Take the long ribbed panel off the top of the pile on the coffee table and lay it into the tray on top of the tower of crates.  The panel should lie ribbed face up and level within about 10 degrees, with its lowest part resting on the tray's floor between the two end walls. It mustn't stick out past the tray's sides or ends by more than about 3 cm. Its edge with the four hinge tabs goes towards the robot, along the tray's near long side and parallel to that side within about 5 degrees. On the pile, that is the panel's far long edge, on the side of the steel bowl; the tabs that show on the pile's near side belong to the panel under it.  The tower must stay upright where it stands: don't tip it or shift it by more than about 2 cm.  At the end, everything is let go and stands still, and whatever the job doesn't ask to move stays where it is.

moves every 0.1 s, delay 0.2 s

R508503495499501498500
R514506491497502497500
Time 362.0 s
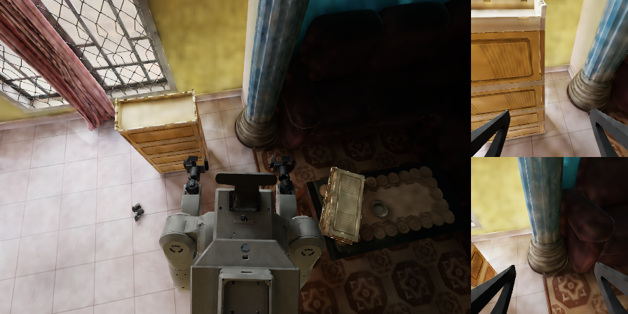C569 R573816372501532595600501498089e565810212 L452819372502536593600498499089e455809213

R527510483494504494493
R534513477493505492493
R546518470491507490489
R552523465488509488493
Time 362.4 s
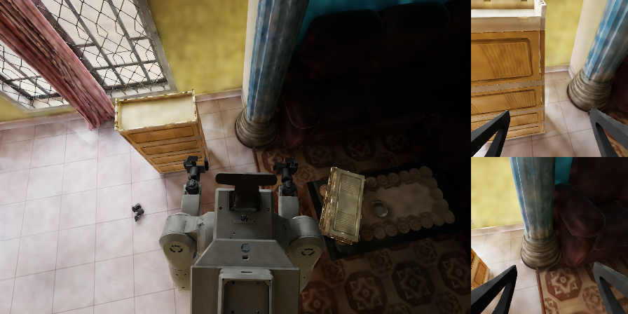C569 R581818367507536593600495494084e567808209 L452819372502536593600497499089e455809213

R556525464487510486488
R554525465487509487492
R554527465487509486487
R556528466486510485491
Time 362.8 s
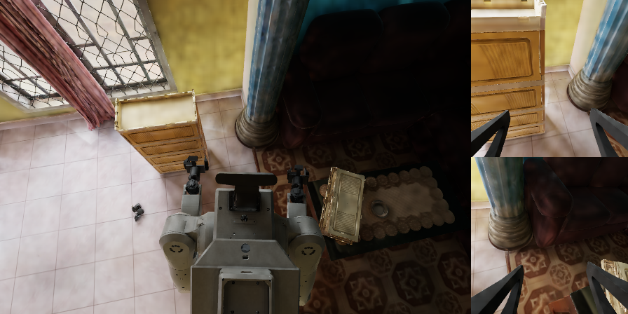C569 R603826353527547584596476483069e572803201 L452819372502536593600497499089e455809213

R554533466485511485486
R554532468485511485491
R553535470485511484484
R554537472484512483489
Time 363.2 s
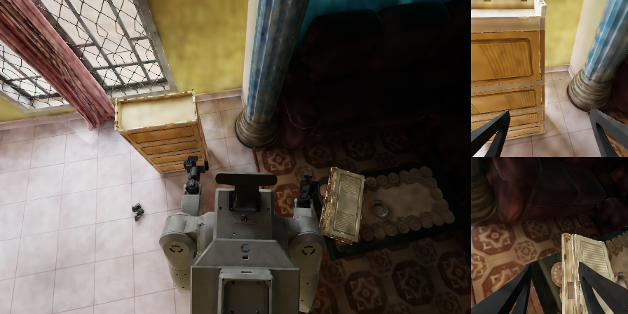C569 R626836339550554568584452476051e576800196 L452819372502536593600497499089e455809213

R553542475483513483491
R551544479483514482500e494518528
R543541488485513483500e489522535
R535540492487512486500
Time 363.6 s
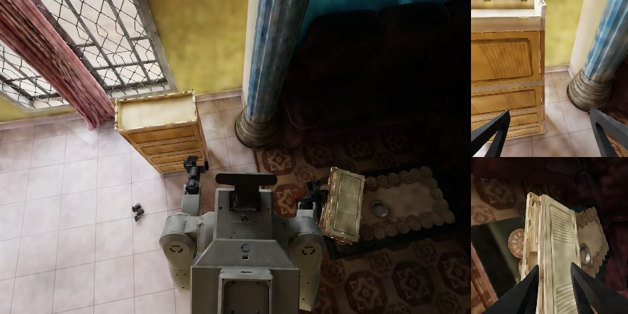C569 R648851325574552543564427478035e579802199 L452819372502536593600497499089e455809213

R521538497490509490500
R515532500492507492500
R509524503494505495500
R505518504496503497500e484511523
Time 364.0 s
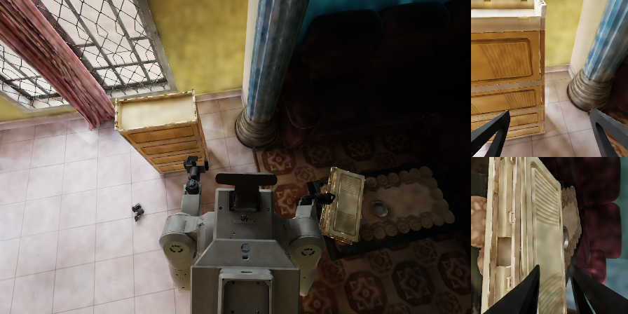C569 R663865320589541522544412485034e577809212 L452819372502536593600497499089e455809213

R501509504e485507514
R496507502
R494505503
R498503501
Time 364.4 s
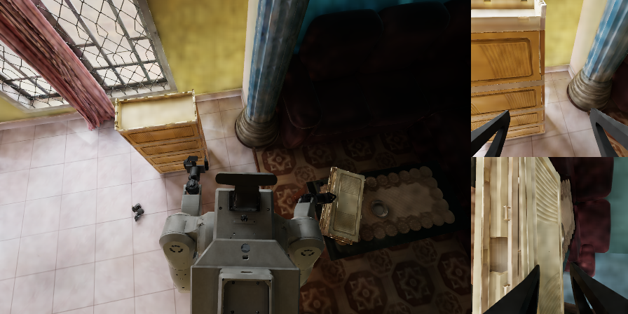C569 R665869321592536517539409487034e573812219 L452819372502536593600497499089e455809213

R500502499
hold
hold
hold
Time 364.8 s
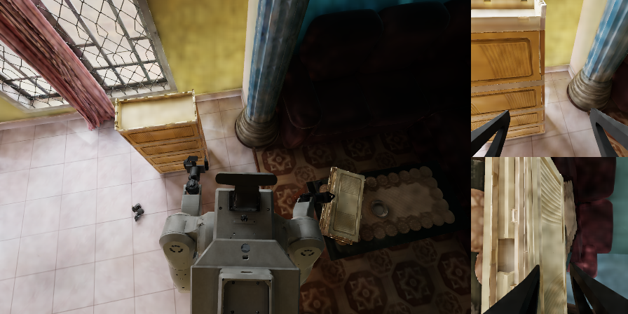C569 R664870322591537517540409487034e573813220 L452819372502536593600497499089e455809213

R502510497
R504520493500499499500
R505523492499499497500
R504520496498500495500
R505515500499500495500e489506516
R506511502499500496500e489506516
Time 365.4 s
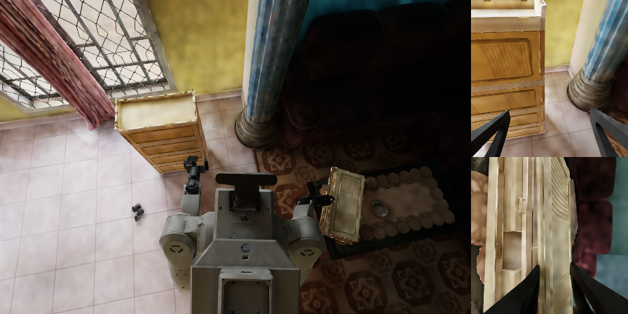C569 R666878318592535517537408489034e572813221 L452819372502536593600497499089e455809213

R507508499
R508506499
R512503498
R517501496
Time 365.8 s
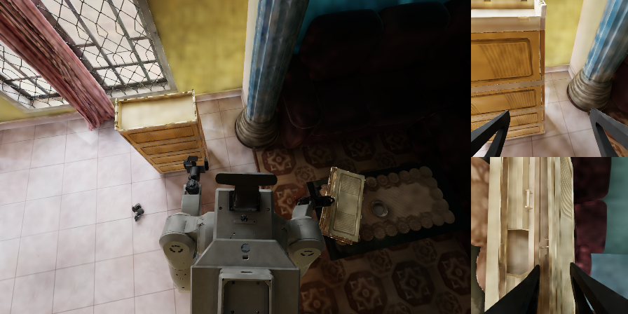C569 R669882317593532517533406491034e570815225 L452819372502536593600497499089e455809213

R518499497
R516500498
R510500500500499498500e499502505
R505500501e495502506
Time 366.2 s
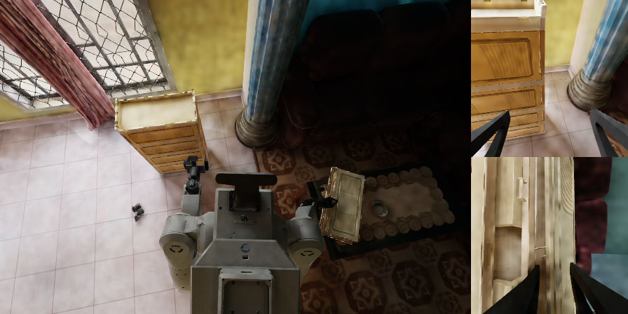C569 R674883315594531516533406491034e573814226 L452819372502536593600497499089e455809213

R501496502499500494466
R496498502498500490466
R497494502497500488480
R495501502497500493491
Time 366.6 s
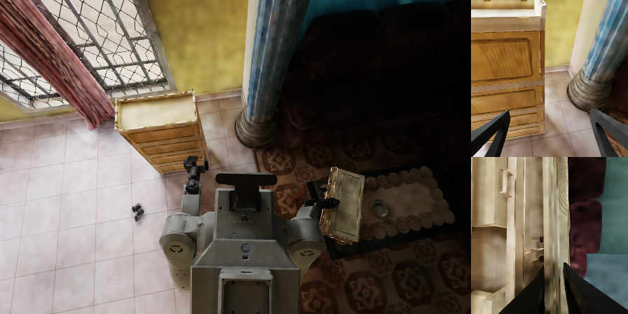C569 R678880315596523516525403492014e573815228 L452819372502536593600497499089e455809213

R495492501497500492491
R495485502497500491491
R496481502498500492491e489501502
R497479503499499492491e487501502
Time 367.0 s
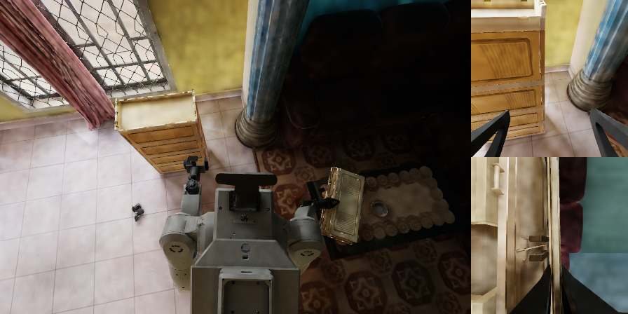C569 R677879314598513515513401497009e571816230 L452819372502536593600497499089e455809213

R499485503501500495491
R498493503
R499494504
R501494503
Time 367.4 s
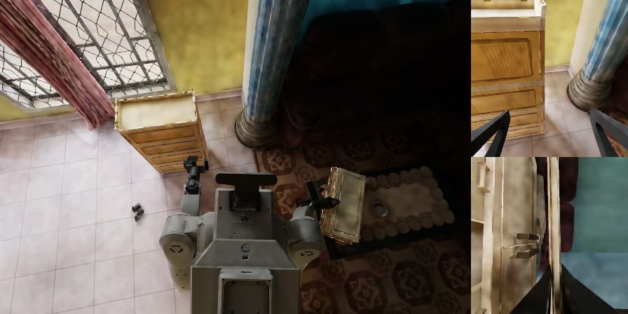C569 R676875314599507515507400499009e568816231 L452819372502536593600497499089e455809213

R501493503
R501493503
R501495503
R501496502
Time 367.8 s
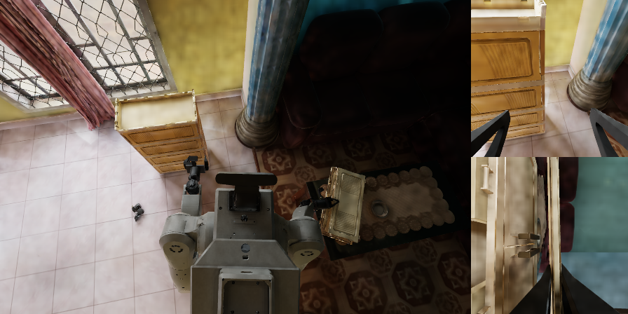C569 R675875314599507515507400499009e567816231 L452819372502536593600497499089e455809213

R501498501
hold
hold
hold
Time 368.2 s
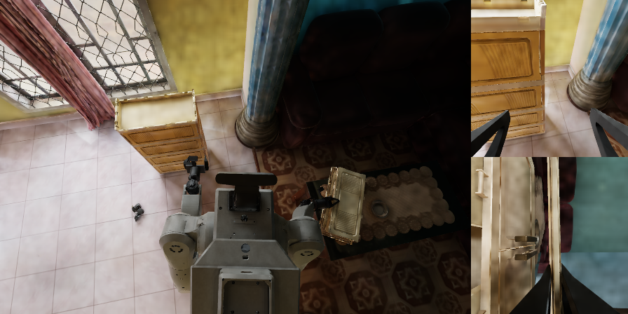C569 R675874315599506515506400499009e567816231 L452819372502536593600497499089e455809213

hold
R493494503499495500491 L500498500502502502500
R486488506500490500491 L499497500505504504500
R475477512500482499491 L498495500508506507500
R468478507499478499491 L498496498509508509500
R458471509499471497491 L499493499512511511491
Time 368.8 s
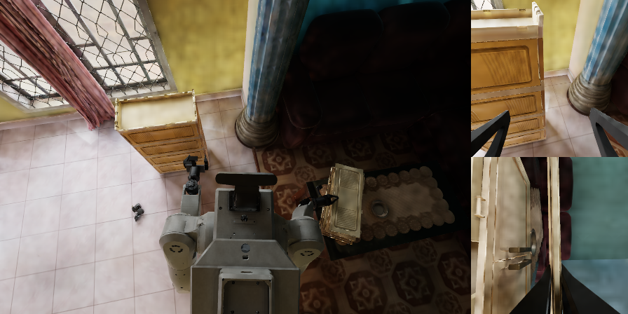C569 R672869320597505525506400498009e569814226 L452817373504530595600501495089e452808212

R453469513499468497491 L499491500515513513491
R468479508499478498491 L498496499509508509495
R464478510499475497491 L498497500509508510495
R455477514499469497491 L502492501514512512495
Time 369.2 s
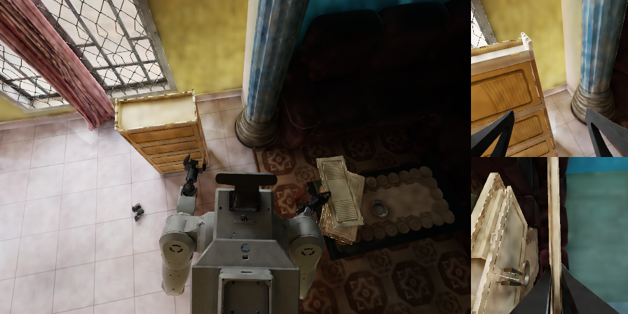C569 R656859326581502559503400500009e576806206 L452813373515514598597517483080e440806211

R442471521500462496491e543470471 L505490502517515515492
R446473517500464495491e546471480 L502492503517514516495
R450478516500466495491 L505490504518515516492
R447479519500464495491 L507488505519516516494
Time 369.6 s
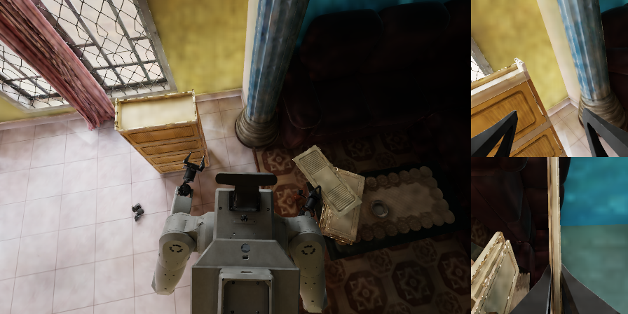C569 R636849334547499588498400500009e589796195 L453810373530497595589537473071e429804212

R446477522500463495491 L509488506519516516491
R445474523501462494491 L510489506519515516494
R441474524501460493491e562480530 L513489506519515516491
R437474525501458493491e562482541 L514489507520516516494
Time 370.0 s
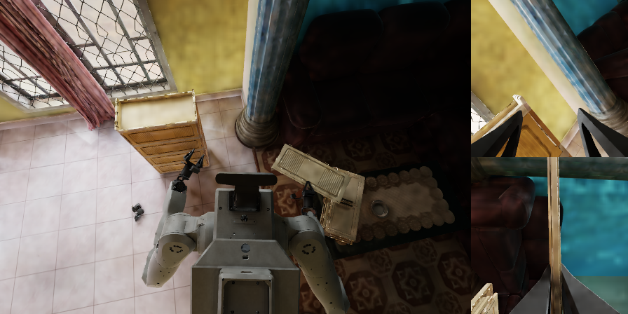C569 R616842341503498600493400498009e608787194 L457805374552481583571563470060e418804221

R434471527502456493491e561485553 L514489507519515516492e474499536
R432468528503455493491e559487564 L513489508519514515495e472497537
R435468528503457493491e552490569 L514491506517514515493
R451473522503467494491e538493557 L507494505510508508500
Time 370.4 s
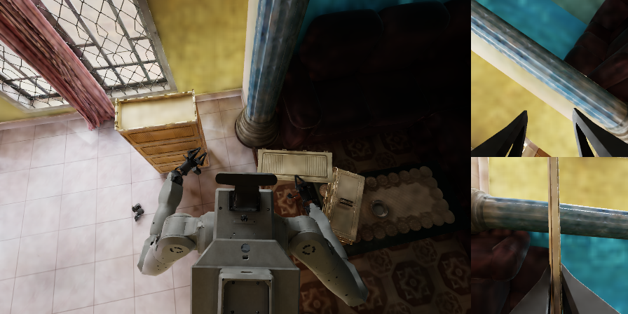C569 R596835348458499591488401493009e627782205 L463802375574474563549584477049e411805233

R450471523504466494491e531497563 L508494505509506506500e479492522
R447469524505465494491 L514497501512510509500e475490525
R439467524505462494491e514508578 L517500501514513515500e462482536
R428463521505457494491e507511588 L511490508517511513500
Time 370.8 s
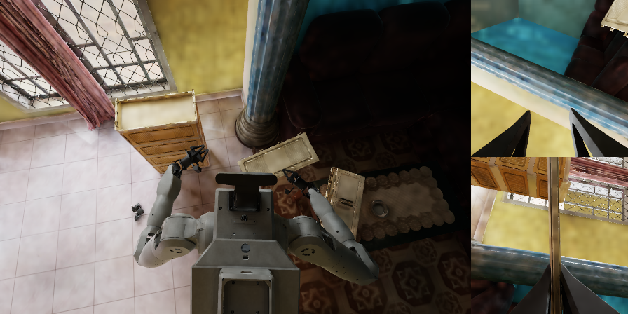C569 R577827355423501564486402484009e640780224 L469799375584474547536592487043e404804243

R419458520506451494491e502512603 L513490506517512514500
R415452518506449494491e499510612 L518494504517513514500e468477543
R411448516506445494491e494507623 L521496502516513514500e473479542
R413447513506446494491e493502624 L518496503516512514500
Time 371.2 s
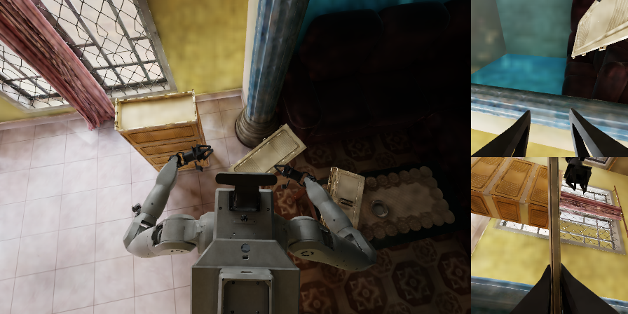C569 R563822358409501542489403478009e642783238 L476798375595481526518598504043e393798257

R414447510506447494491e492498625 L515493505515510512500
R420449507505450494491e492493621 L515494503512508508500e486484530
R425451506505453494491e493488617 L517499498509508507500e482479528
R434454505504457494491e495483610 L509501499507505507500
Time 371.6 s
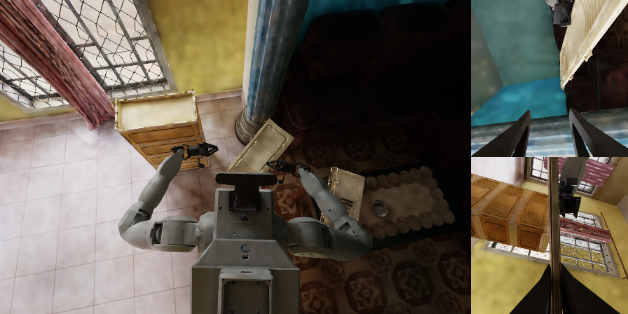C569 R551816360402501521494404473009e642785252 L485798375599494508504597524043e388793271

R442457504504462494491e497479602 L503495505506502505500
R452463504503467494491e498479589 L503495503503501501500e491489512
R462468504503473495491e498480575 L502499500e492490508
R471473504502478495491e499482562
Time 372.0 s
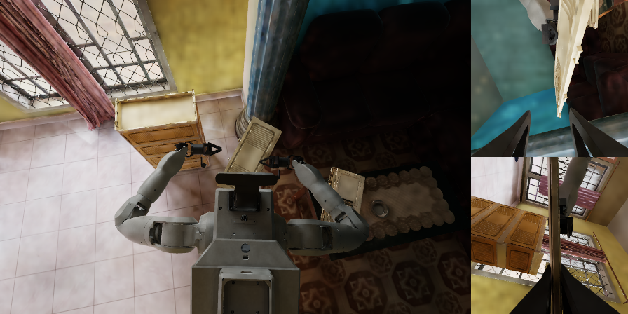C569 R541811360400501501498404470009e642785265 L489798374600501501499595531043e384788278

R479477505502483496491e499484549 L496496504
R486482506502488497491e499488536
R492486506501493499491e499492523
R497490507
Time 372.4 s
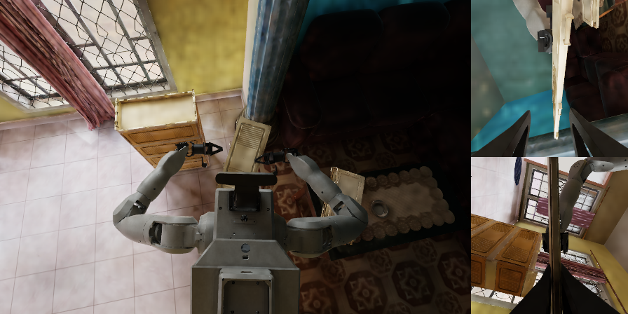C569 R534807360402505483500405469009e642782277 L490798374600501501499595532043e382786279

R499494505
hold
hold
hold
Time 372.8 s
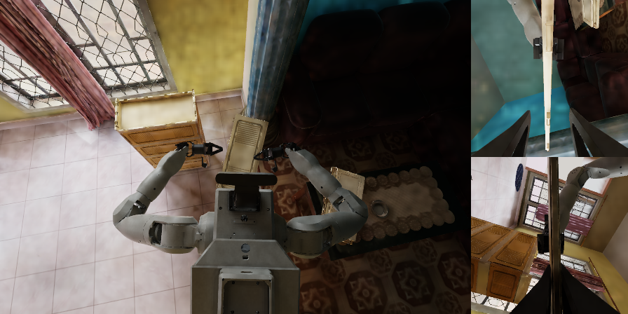C569 R533803363402507479501406467009e642780283 L490798374600501501499595532043e382786279

hold
hold
hold
hold
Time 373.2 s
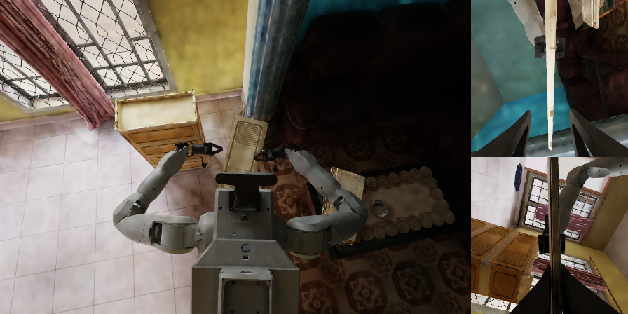C569 R533804362402506479501405468009e642780283 L490798374600501501499595532043e382786279

hold
L508501495500499500494
L515503491500498499494
L523502489500499499489e496495503
L527504490500500499492e497494510
L523501495501501501486
L515493504502499500490
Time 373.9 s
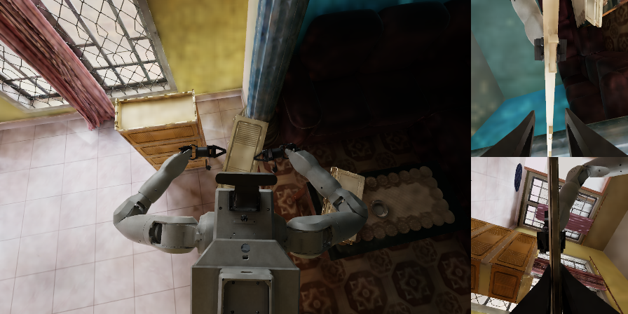C569 R533804362402506479501405468009e642780283 L497801370600500502500595530031e383786279

L510495503501499500476e500498508
L505498499501500500481e497496505
L501499498501501500492
L501499498501501500492
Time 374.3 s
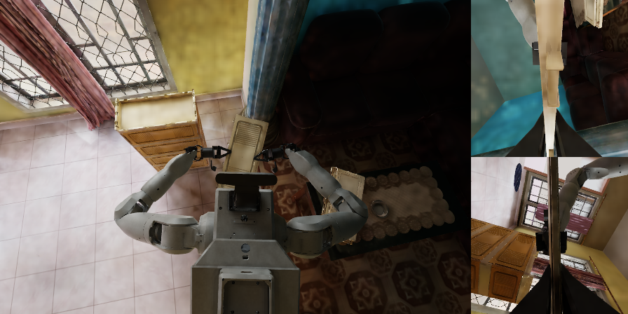C569 R533804362402506479501405469009e642780283 L502800370600500503499595532009e383786282

L501499499500501500491
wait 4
R502501500500500499540
R503500501500500499540
R511500503500503500540e513482504 L492497503500496499491
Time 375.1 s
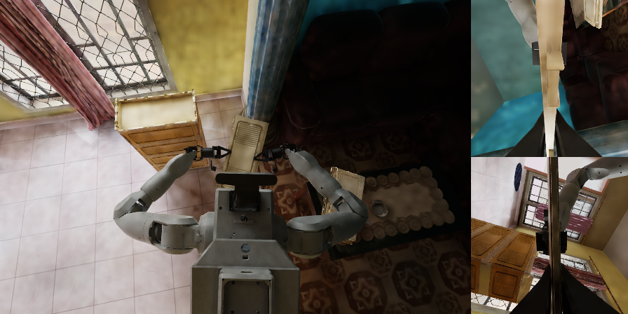C569 R533804362402505480501405469012e643780283 L502800370600501503498595532009e382785282

R517500505501505501523e519476502 L483494508500491499491e482482494
R532500512501508500509 L468492513500486499491e474474487
R539495519501510501500 L456493516499483501491
R535498518500510502500 L444487523498477500491
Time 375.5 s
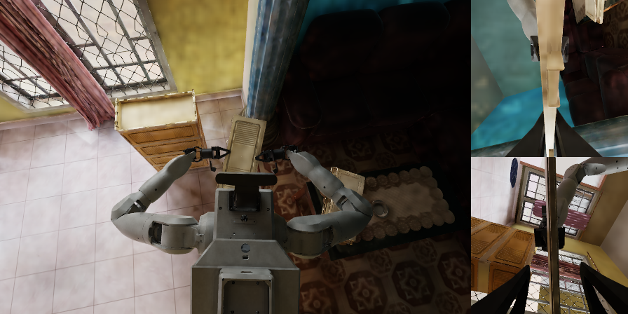C569 R535802363401502484503405469057e646776283 L499799370600500509497595531009e379782280

R530502515499509501500e514482496 L440489521496474499491
R522505511499506501500e511484499 L437492520495473500491
R519502511500505500500 L437493521494472500491
R515494515502505500500 L438491522494472500491
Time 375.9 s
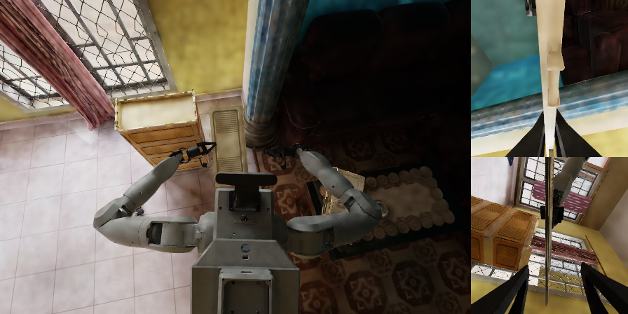C569 R548800370400498497503405469058e651769280 L478793381591499542489596526009e368770272

R511497509501503500500 L439488524494472500491
R506502502 L440488526494472500491
R502503500 L440488527494471499491e491478492
R501503499 L440488529494471499491e495488495
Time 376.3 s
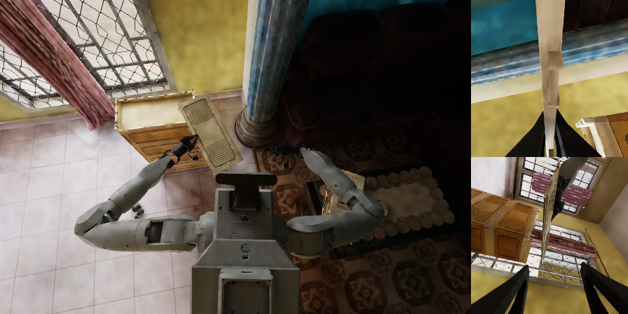C569 R553798374400496502503405468058e653767280 L453789393567504574482598511009e360756265

R501504499e504493503 L442490528493471498491
R501503499e504492503 L443493529493470498491
R503501500 L443490532494470497491
R503499502 L443488536495470496491
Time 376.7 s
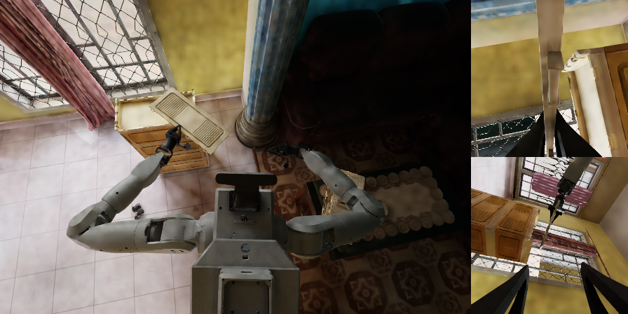C569 R552800373400497502503405469058e653767281 L428786405530513594482598492009e358751264

R500503499 L442489537496469496491
R499503498 L446492535498472497491
R499502498 L448495532498474497491e522535527
L455499526499478497491e521532524
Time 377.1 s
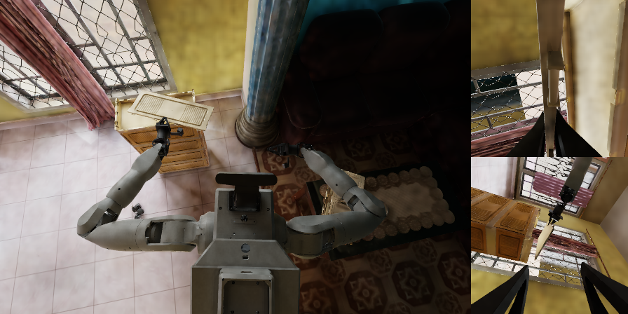C569 R553799374400497502502405468058e654766281 L407785418491523597492597477009e362760269

L465501521501482497491
Re503494503 L478505513500488499491
Re503494503 L482503509501491500491
R501498501 L489499505501496500491e509512503
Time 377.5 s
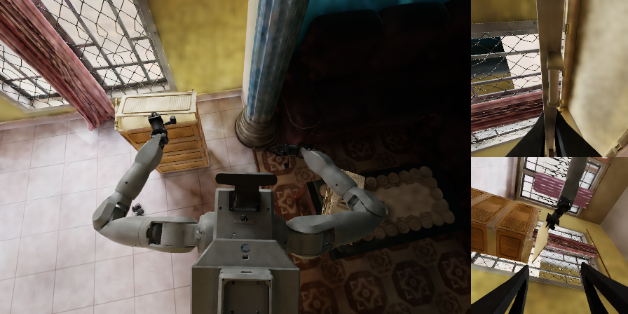C569 R553800374400497502502405468058e654765281 L392788427466527590503596473009e369771276

R501497502 L494495503e506508501
L497496502
R499502498
L498498501
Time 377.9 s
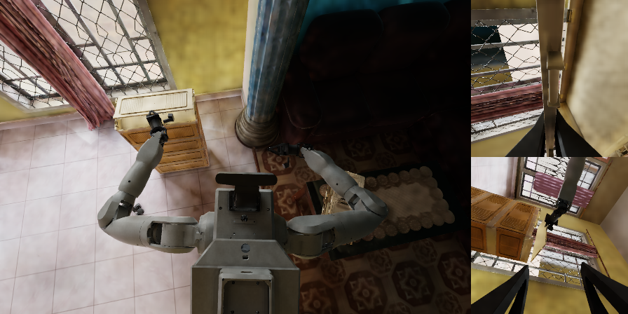C569 R553799374400498502502405468058e654764282 L388788428461527588505596473009e372775278

L497496501
L497496501
L498497501
L499498500
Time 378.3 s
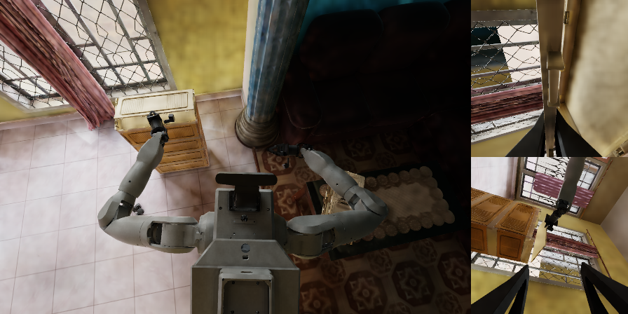C569 R553799374400498502502405468058e654764282 L389789428461527588505596473009e372775278

hold
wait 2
L496500499501499501491
L492500498500498502491
L494508498
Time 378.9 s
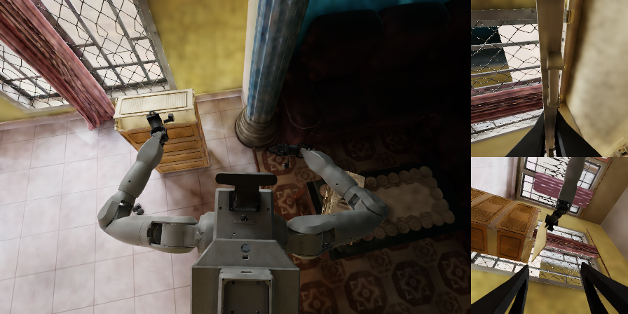C569 R553800374400498502502405468058e654764282 L388788429461526588504596473009e372775278

L497516499e511515496
L500523500e516522495
L503529499
L505534498497500498491
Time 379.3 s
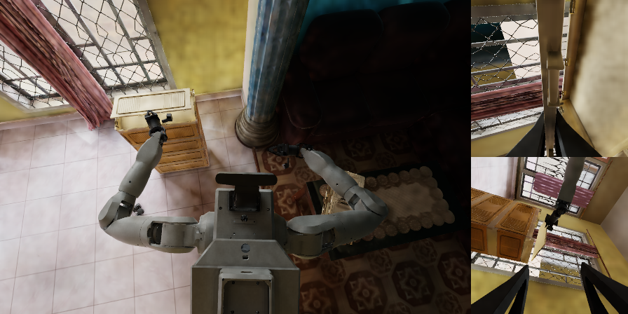C569 R553800374400498502502405468058e654764282 L385788429458523588502597475009e373776278

L502530500
L500523502e518520497
L499515503e519521498
L501514501
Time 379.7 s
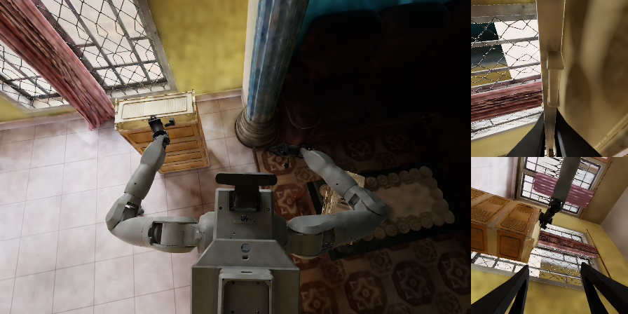C569 R553800374400498502502405468058e654764282 L386800429459527587503596472009e379783277

L503517499
L501512499
L501510499
L500509499e504504498
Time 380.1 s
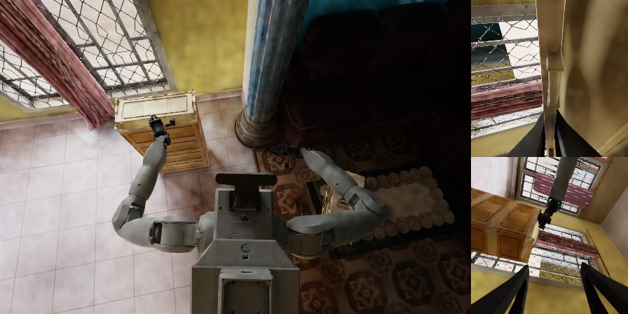C569 R553800374400498502502405468058e654764282 L386802430458524588502597475009e383787276

L500509499e504505498
L501509499
L501506499
L500503499
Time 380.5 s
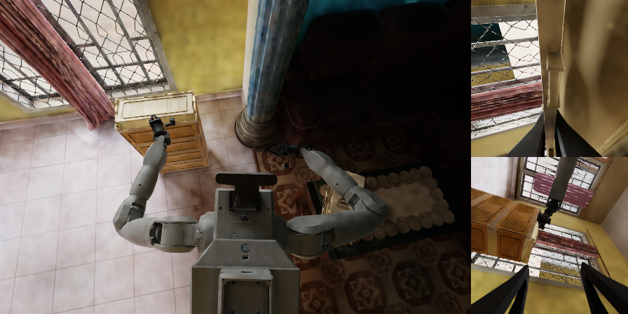C569 R553800374400498502502405468058e654764282 L386802430458524588502597475009e384788276

L500503499
L500503499
hold
hold
hold
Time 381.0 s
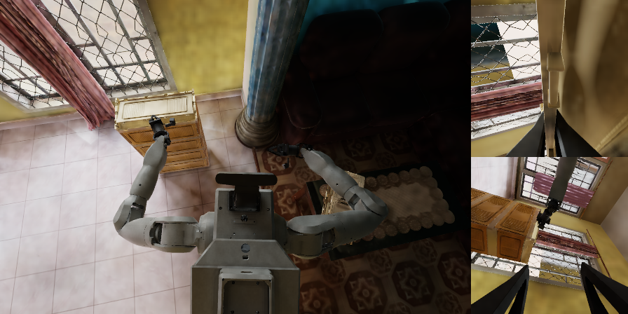C569 R553800374400498502502405468058e654764282 L386803430458525587503596474009e384788276

L500497501
L500497501
L500498501
L499498501494501499514
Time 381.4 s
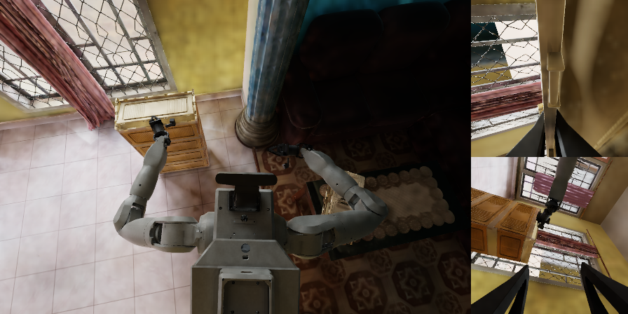C569 R553800374400498502502405468058e654764282 L386804429458526587504596473009e384788276

L497497501487501497512
L496497502483500496518
L495492503483499498510e489483519
L498491500485499498510e493487516
L503492498488500497506
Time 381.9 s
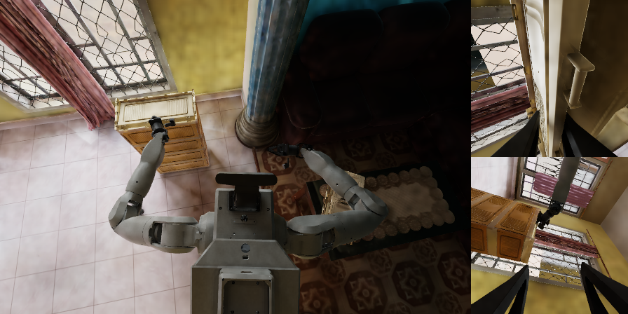C569 R553800374400498502502405468058e654764282 L385807429460546580507588453025e380783280

L505492494494500498505
L506488491
L509484487503501500506
L511485482503502500505e499504482
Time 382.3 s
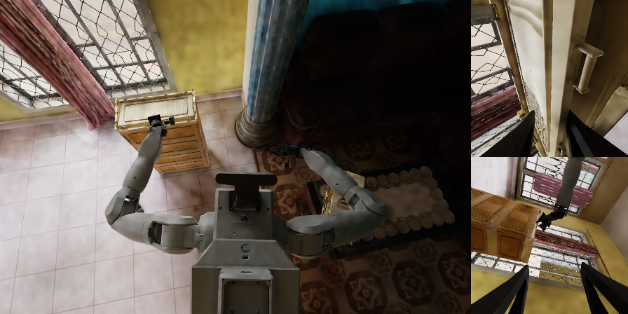C569 R553800374400498502502405468058e654764282 L386806427462558572509580440034e377779283

L511480475504504498509e497504471
L513478471505507496506
L515485466504509495508
L511487464505509495505e493497453
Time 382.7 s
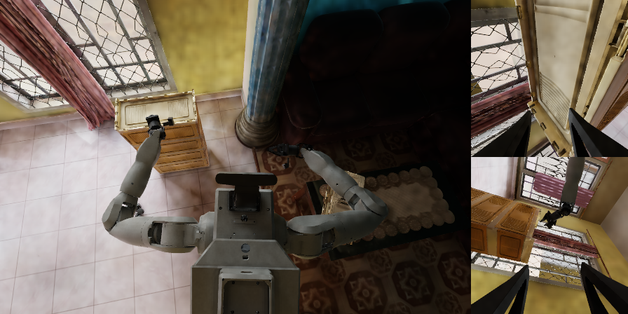C569 R553800374400498502502405468058e654764282 L388796421464554576509583445043e375779276

L507491469504507496500e498500460
L507493474504505497500e500502466
L507500482502503498500e501502478
L506506491
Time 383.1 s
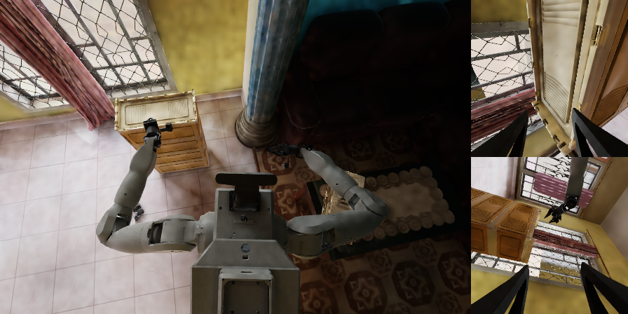C569 R553800374400498502502405468058e654764282 L390790412474550582507586450049e373778265

L504506497
hold
L501498500
hold
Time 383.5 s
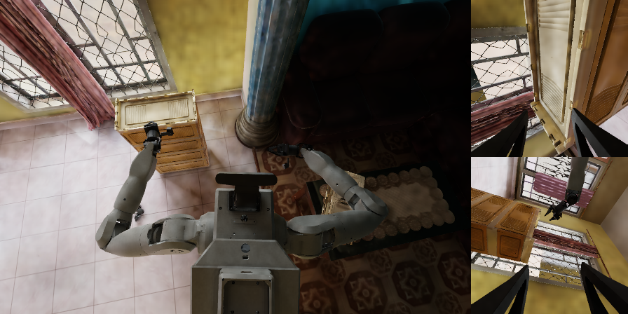C569 R553800374400498502502405468058e654764282 L392791408476550583507586450049e373778259

hold
hold
hold
hold
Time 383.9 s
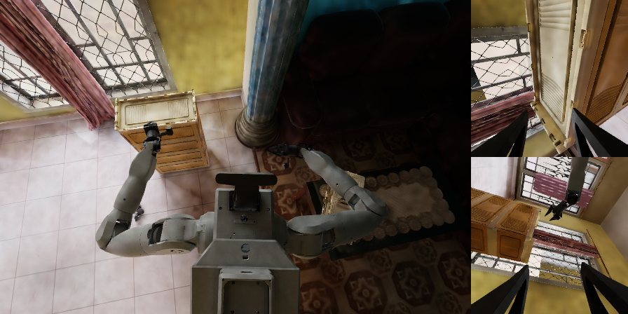C569 R553800374400498502502405468058e654764282 L392791408476550583508586450049e373778260

hold
hold
hold
hold
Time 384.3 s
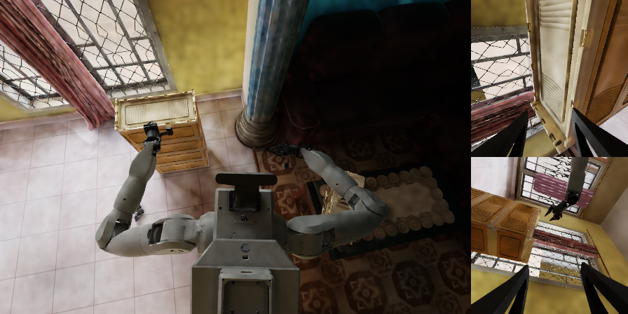C569 R553800374400498502502405468058e654764282 L392791408476550583508586450049e373778260

hold
hold
hold
hold
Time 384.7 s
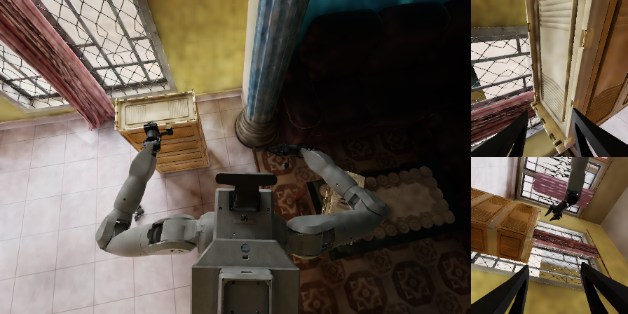C569 R553800374400498502502405468058e654764282 L392791408476550583508586450049e373778260

done
